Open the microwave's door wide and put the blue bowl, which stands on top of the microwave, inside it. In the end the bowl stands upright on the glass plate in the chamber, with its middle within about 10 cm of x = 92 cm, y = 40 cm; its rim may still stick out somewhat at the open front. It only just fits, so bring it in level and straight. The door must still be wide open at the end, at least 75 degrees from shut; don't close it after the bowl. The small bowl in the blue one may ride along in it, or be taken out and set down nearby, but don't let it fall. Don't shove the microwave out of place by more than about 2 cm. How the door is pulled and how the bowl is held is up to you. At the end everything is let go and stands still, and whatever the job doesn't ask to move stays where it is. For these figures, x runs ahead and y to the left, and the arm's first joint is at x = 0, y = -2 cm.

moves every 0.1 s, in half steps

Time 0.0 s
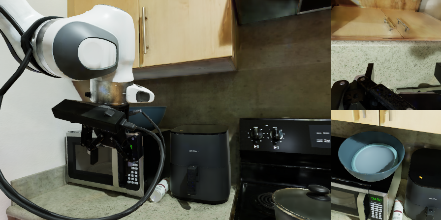C501 R467539369488596527406480528089e430437249

R494500519501502499482
R488500537503502497482
R474502582504506493486
R462502622507508490500
R452504654505510488500
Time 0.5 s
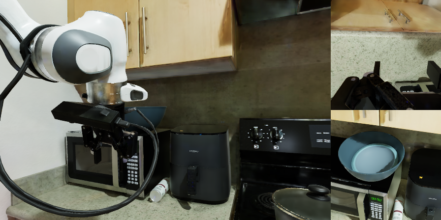C501 R464538379494595530406484529071e431435255

R447508671505512488500
R448512680505514488500
R452514684506514487500
R455514683508514485500
R459514685506514484500
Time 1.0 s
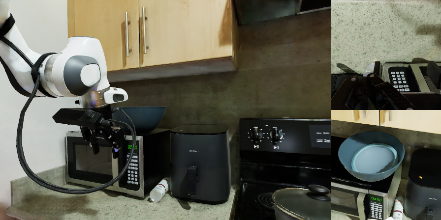C501 R453538410504593536407491535071e433433280

R465512682508514485500
R466512680508514485500
R471510666508512488500
R475510653507512490500
R482508627505510491500
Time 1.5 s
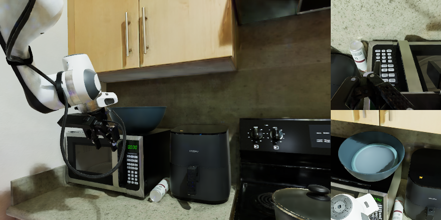C501 R445539439515590541408497540071e436437304

R485508605502510491500
R488506576501508493500
R493502556500506494500
R500500533500506494500
R505500518498504496500
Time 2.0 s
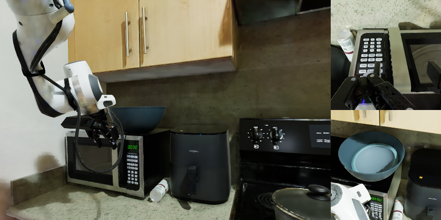C501 R442540451517589542409498542071e438442314

R507500507498504496500
R509500502497504494500
R508500500497504494500
R507502498498504496500
R507502498
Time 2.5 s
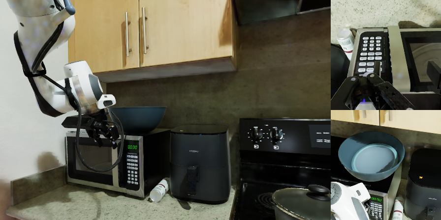C501 R442540452518589542410498543071e438442315

R507502498
R507502498
R507502498
R507502498
R504502498
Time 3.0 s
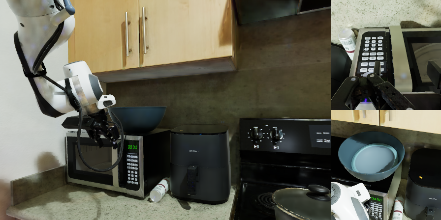C501 R442540452519589541410499544071e438442315

hold
hold
hold
R503504508
R506506514
R510512525
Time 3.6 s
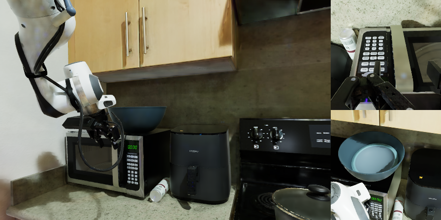C501 R443541453520589541410499544071e438443316

R511518532
R512522538499498499500
R513524542
R512522543
R514522545
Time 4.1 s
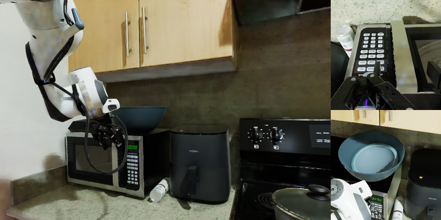C501 R445544458520589541410500545071e439446322

R513518542
R512516538500494500500
R509512529500494500500
R507508522499494499500
R505504515499494499500
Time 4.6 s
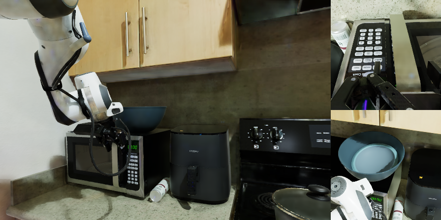C501 R447547464520589541411499545071e440450327

R502500510499494499500
R502500504499494499500
R501500501499494499500
R501500501499494499500
R501498501499494499460
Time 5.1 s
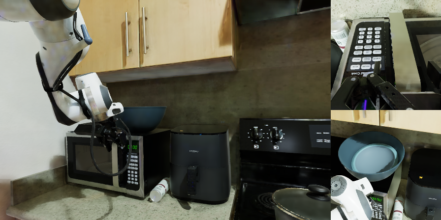C501 R447547465520589541411499545070e440451327

R501498501499494499460
R501498501499494499460
R501500499499494499460
R501500499499494499460
R501500499499494499462
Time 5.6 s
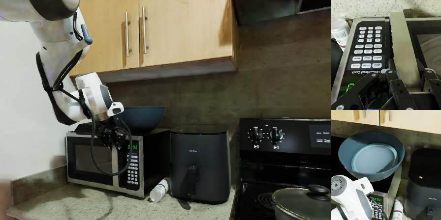C501 R447547465520589541410500544032e440450327

R491500489500500500469
R485502478500504500469
R470502456500512500469
R454502434500520500490
R432502408499530501490
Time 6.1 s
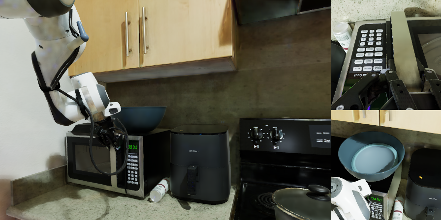C501 R446547462524589540413501549032e438449326

R413502391500536503490
R397502385500540503490
R388500385502542504490
R381500393502540504490
R378500400503540506490
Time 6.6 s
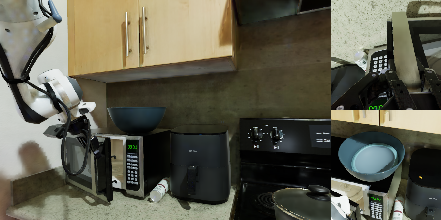C501 R430547444534589531430502571032e431443317

R384500414503536506490
R387500425504532504490
R402500441504526504490
R414500452504520504490
R436500466502514504490
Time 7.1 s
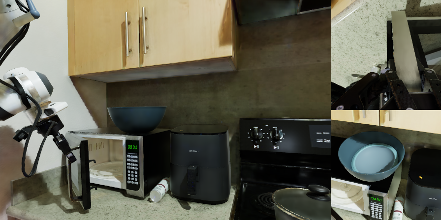C501 R413547432540589524446501584032e425442313

R452500475502510504490
R467500483502504504490
R478500488
R482500490
R484500491
R484500491
R484500491
R484500491
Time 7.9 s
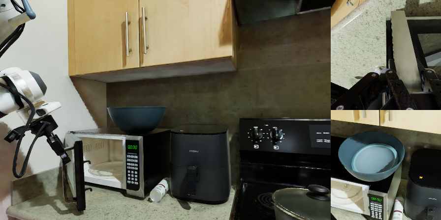C501 R410547431540588523449501586032e424442313

R484500491
R487500494
R490500493
R493500496
R496500496
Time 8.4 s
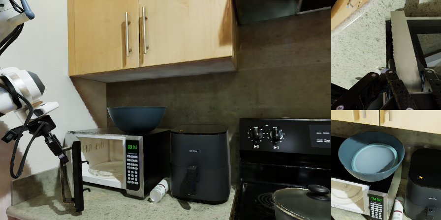C501 R409547430540588523449500586032e424442313

R496500496
R496500496
R497500497
R497500497
R497500497
R497500497
R497500497
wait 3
R501500499499498501522
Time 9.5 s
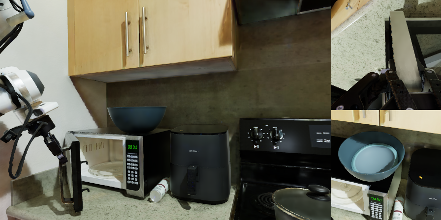C501 R408547430539589524449499586032e424441312

R503500500497498500522
R501482499499500501522
R504468496500504503514
R505430494500506508505
R504398493501508511500
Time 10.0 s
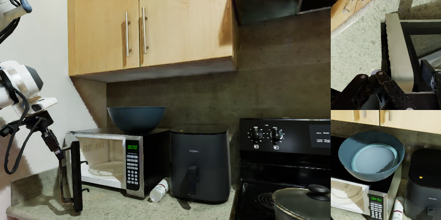C501 R405542430534590526448496585053e425440309

R510370495501510514500
R514356496501512517500
R547390526502514521500
R579428556503516527500
R609474580501516528500
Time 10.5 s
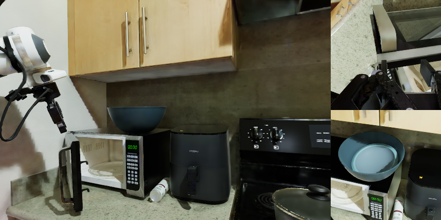C501 R409519433520593529454483587053e428436301

R622504600503516530500
R606548604503518532500
R584584601503518532500
R541620580501518528500
R507644561497518524500
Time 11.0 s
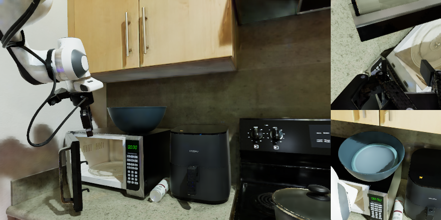C501 R425526448503594533469470590053e432439309

R449616524497520521500
R406582493497522519500
R377544469497526519500
R360520454498528517500
R355512452497532519500
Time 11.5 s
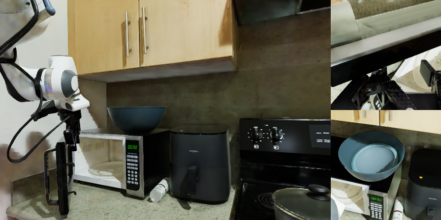C501 R406538448494594535482465592053e429442314

R359510453497536519500
R365512461494540519500
R368514472494544519500
R372514484494544516500
R374516496494544516500
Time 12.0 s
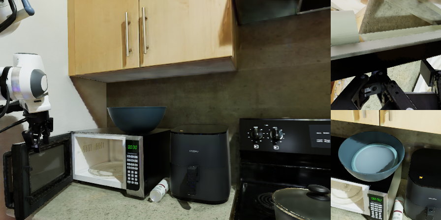C501 R378537441488593536507465593053e424441312

R384518511494542513500
R395520526493540510500
R415522534493536507500
R431524535493532505500
R455524532493526499500
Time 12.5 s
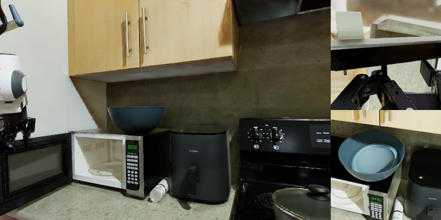C501 R358536441484591537528468591053e419444315

R473524527493520496500
R490524523494516495500
R502524518494512492500
R509524517495512490500
R509524514495510490500
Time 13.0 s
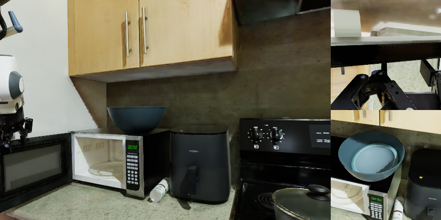C501 R354536443483591537532469590053e417446318

R511524512495510490500
R509522511495508490500
R511522512495508490500
R511522512495508490500
R511522512495508490500
R509524511495508490500
R509524511495508490500
R506520511494508492500
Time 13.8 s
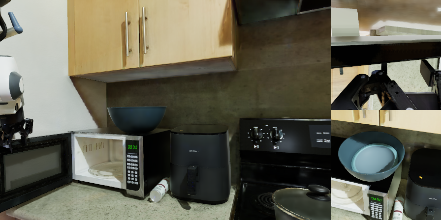C501 R355537443485592537533469589053e416446318

R506518508495508493500
R506514508495506493500
R506514508497506494500
R507514507497506494500
R506514505497506494500
R506514505497506494500
R506514505497506494500
R506514505497506494500
R506514505497506494500
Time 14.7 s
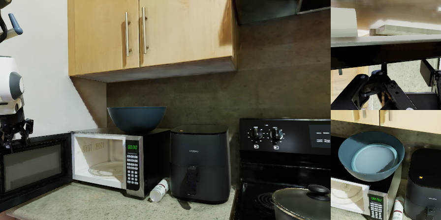C501 R355538443486592537533469589053e416446319

R505512507497506494500
R503510506
R502506504
R500502503
hold
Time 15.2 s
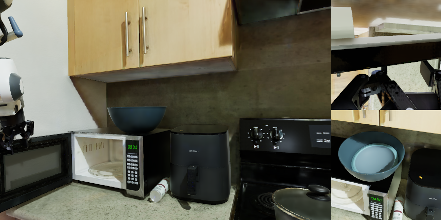C501 R355539444489593536535470589053e415447320

hold
hold
hold
hold
R517490502
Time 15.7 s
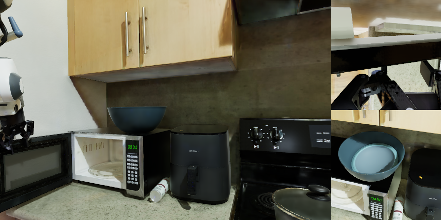C501 R356539444489593536535470589053e415447320

R534478504499500499500
R573452512498500496500
R605428515497500492500
R634406513498498490500
R646394511497496489500
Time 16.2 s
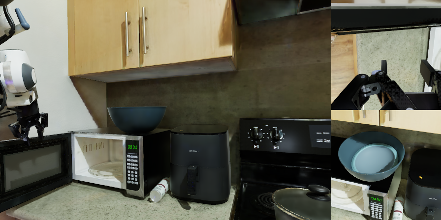C501 R371530449495593536536468588053e418446318

R649392508497494489500
R646394506495494490500
R642398507497494492500
R639400510495494493500
R636402510495494493500
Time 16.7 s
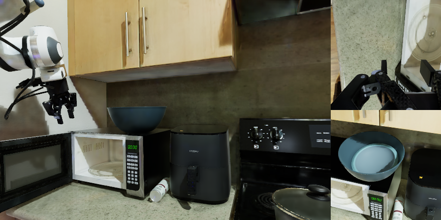C501 R402510453505594535535466587053e425442314

R634402513495494493500
R634406516495492493500
R633408518495492493500
R633426523496492496500
R630446532494492497500
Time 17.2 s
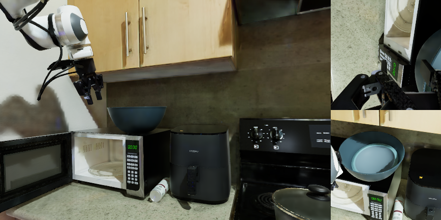C501 R431491456513593533534464587053e430442315

R614480538496490502500
R598506543497490503500
R576522539497490506500
R558524534497490506500
R535518527499488507500
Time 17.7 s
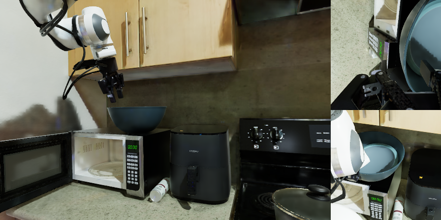C501 R450491461516594531534465587053e433445321

R522512520500488508500
R508506515500490508500
R499502510502490507500
R493500507502490507500
R492502506502490507500
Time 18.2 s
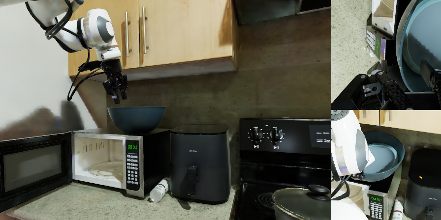C501 R453492462515594531534465588053e434447323

R492502506500490508500
R492502506500490508500
R492504506500490508500
R492504506499490507500
R493504505499490507500
R493504505499490507500
R493504505499490507500
R493504505499490507500
R492504503499490507500
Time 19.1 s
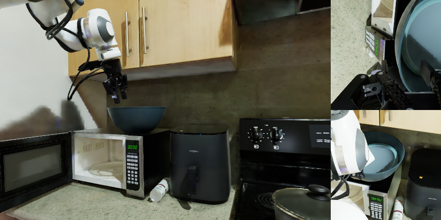C501 R453492463515594531534465588053e434447323

R493504502499490507500
R493504502499490507500
R493504502500490508500
R493504502500490508500
R493504502500490508500
R493504502500490506500
R493504502500490506500
R496504502500492506500
R494504503500492506500
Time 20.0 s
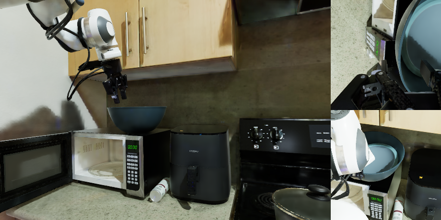C501 R453492463514594531533466588053e434447323

R496504502500492506500
R496504502500492506500
R496504502500492506500
R496504502502494504500
R494504503502494504500
R494504503502494504500
R497512506502494504500
R498520509502494504500
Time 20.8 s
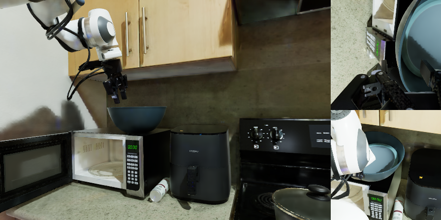C501 R453492463514594531533466588053e435447323

R501534514502494504500
R502546521502494504500
R504554522502494504500
R505556524502494504500
R504552522503494506500
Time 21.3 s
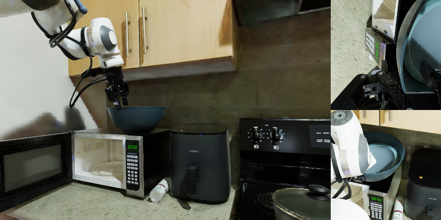C501 R454500466514594530533467589053e435449326

R502546518503494506500
R501534514503494506500
R500524508503492506500
R497514506503492506500
R497510503503492506500
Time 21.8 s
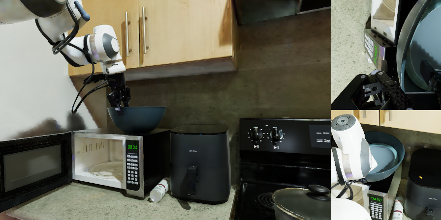C501 R455505468514594530533467589053e435451328

R496506502504494504500
R496506502504494504500
R497506500502494504500
R496508499502494504500
R496508499502494504500
R496508499502494504500
R496508499502494504500
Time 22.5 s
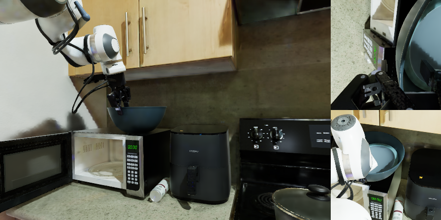C501 R455505468513594531532467588053e435451328

R496508499502494504500
R497506500502494504500
hold
hold
R497498497
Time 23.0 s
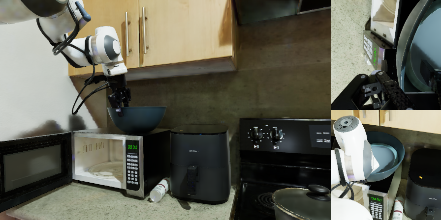C501 R455506468512594531531467589053e435451328

R496498496
R496498496
R497496494
R497496494
R497496494
R497496494
R497496494
R497496494
R498498496
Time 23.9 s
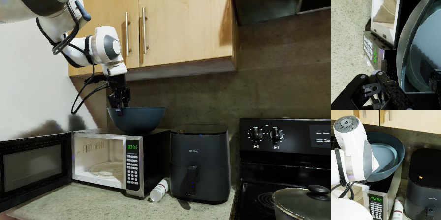C501 R454506468511594532531467589053e435451328

hold
hold
hold
hold
R500500500500500500460
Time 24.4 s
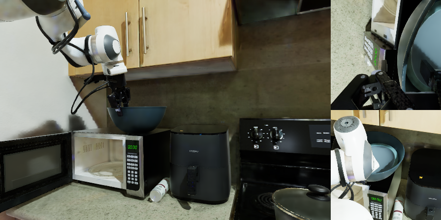C501 R454505468511594532531467589052e435450327

R500498500501500499460
R500498500501500499460
R500498500500500500460
R500498500500500500470
R500498500500500500480
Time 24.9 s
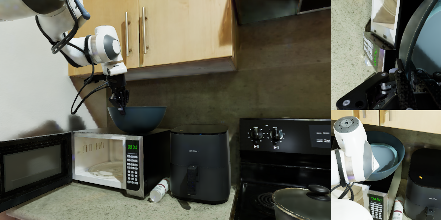C501 R454505468511594532531466589009e435450327

R500498500500500500489
R501496501500500500493
R501482501500500500493
R501468501500500500493
R493444493
R484418485
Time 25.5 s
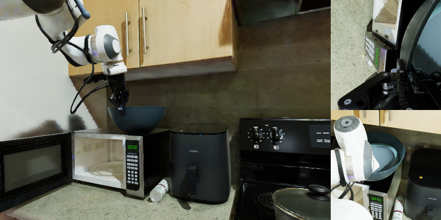C501 R454504467510595531531468590007e435449326

R450420460
R420432436
R397452412
R387470392501506496493
R390478384504508493493
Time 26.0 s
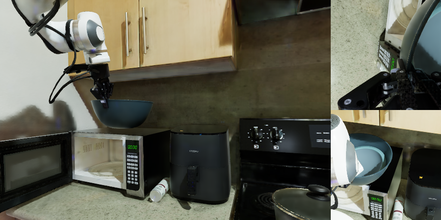C501 R436498455507595529529470591007e432442315

R398480383507508493493
R402482387508508494493
R407484388508508494493
R409498398510508492493
R409512407511508494493
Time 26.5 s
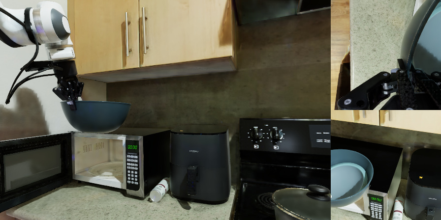C501 R413500433508596527529472591007e430435298

R411534422511508494493
R416552435511508494493
R424568450513508495493
R429576462513506495493
R439582477513506495493
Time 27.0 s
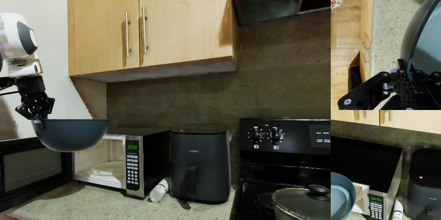C501 R395518418509596527529472592007e429434290

R448584488513506495493
R462586506514508496493
R471588523513506498493
R482584538513506498493
R488578546510506498493
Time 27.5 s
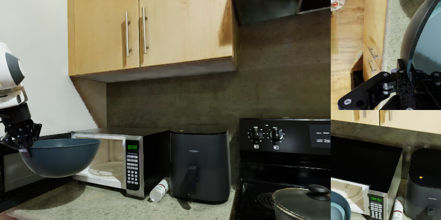C501 R388540413510596528529471591007e427435294

R491562549510506498493
R494546551510506498493
R497524551513506498493
R500508548513506498493
R502490545513504498493
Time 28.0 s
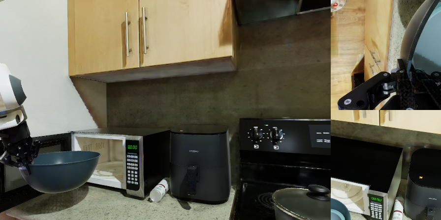C501 R386553415510596527529471591007e425437302

R504478544513504498493
R505472542513504498493
R506470541511506497493
R506472541511506497493
R506472541510506498493
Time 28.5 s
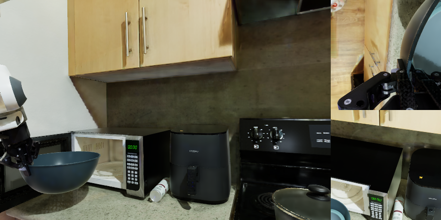C501 R386553415510596528529471591007e424437303

R506472541510506498493
R506472541510506498493
R511472556510506498493
R516472571510504498493
R525474604510504498493
R531474633510504498493
R534478653510502498493
R533482663508502497493
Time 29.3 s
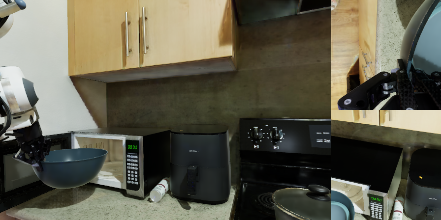C501 R391553426510595529531469590007e424440309

R533484663506500497493
R532486661
R533484654
R534484650
R538482645
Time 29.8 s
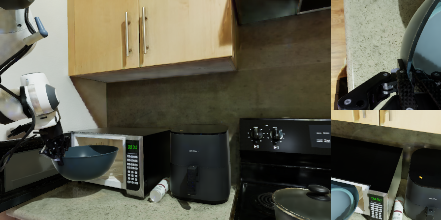C501 R398554447510595530530468590007e424448323

R539484641
R542484638
R542484638
R543486637
R543486637
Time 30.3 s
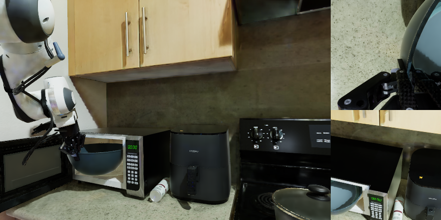C501 R406554465510595530531469590007e425458335

R540492631
R537496626
R526508602
R517516580
R509518559
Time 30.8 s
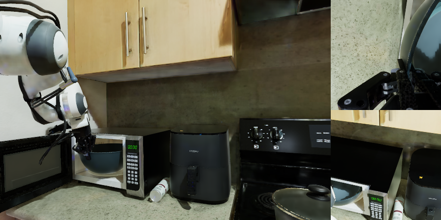C501 R411557479509595530531468590007e425470344

R506516544
R504508534
R506508527
R505506524
R507506522
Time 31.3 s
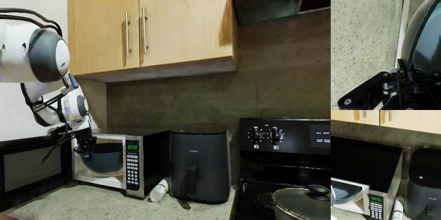C501 R411559482509595531531468589007e425473346

R505506521
R507506519
R507506519
R505504518
R504504514
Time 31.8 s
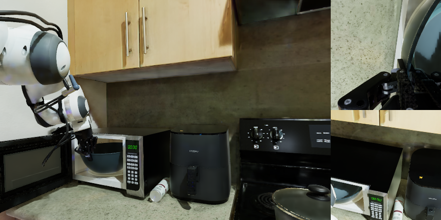C501 R411559483509594531531467589006e425474347

R503502511
R503502511
R503502511
R503502511500502497527
R503502511500502497527
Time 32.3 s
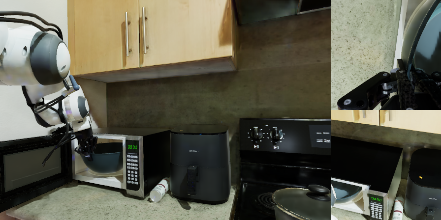C501 R412559483509594531531467589012e425474347

R502502510500502497526
R502500510500502497516
R499486507500502497507
R497474503
R495454493
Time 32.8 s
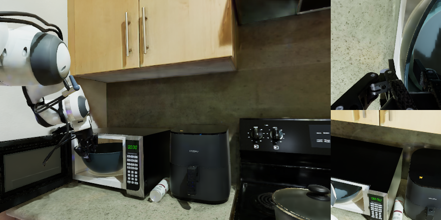C501 R411558484509594532531467589034e425474347

R494438483
R493424472
R493416464
R486428438
R480440417
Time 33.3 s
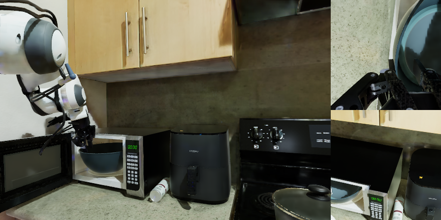C501 R408546481509594533530466589034e424468343

R477456401496502496500
R476464392497504497500
R482470400500506497500
R489474411500508497500
R498480431500508497500
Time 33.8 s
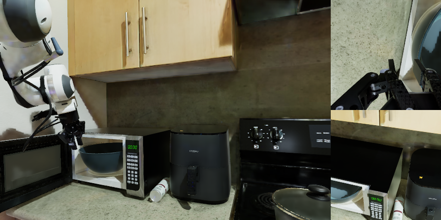C501 R402541467509595531528468590034e423456333

R502482448503508497500
R505486467503508497500
R509490481503508497500
R509492490506506497500
R508492494506506497500
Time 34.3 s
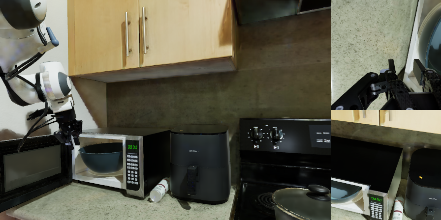C501 R402540462509595530529468591034e424452329

R507492495506506497500
R507490495503506497500
R507488495503508497500
R506488497503508497500
R506488497503508497500
R506488497503506497500
R506488497503506497500
R506488497503506497500
R506488497503506497500
R506488497503506497500
R506488497503506497500
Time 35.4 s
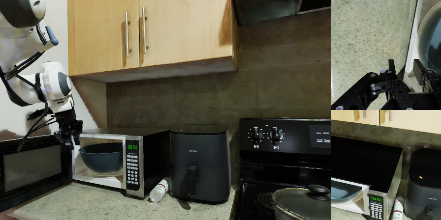C501 R402540462509595531530468590034e424452328

R504492496503504497500
R506496497
R506500497
R506500500
R504500501
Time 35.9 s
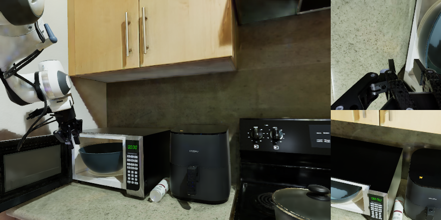C501 R403539461509595531531468589034e423451327

R504500501
R504500501
R504500501
hold
hold
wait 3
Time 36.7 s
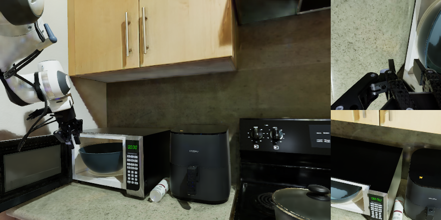C501 R403539461511594531531467589034e423451327

hold
hold
hold
hold
hold
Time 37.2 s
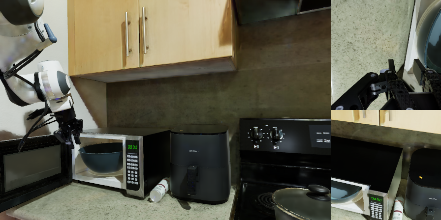C501 R403539461511594532531466589034e423451327

hold
hold
hold
hold
hold
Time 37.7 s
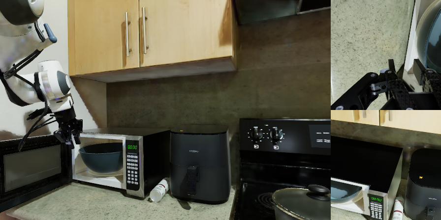C501 R403539461511594532531466589033e423451327

hold
hold
hold
hold
hold
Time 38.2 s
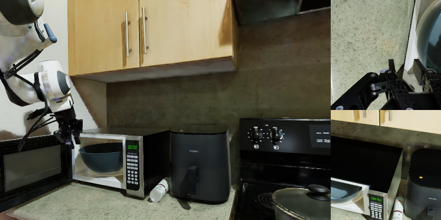C501 R403539461511594532531466589033e423451327

done
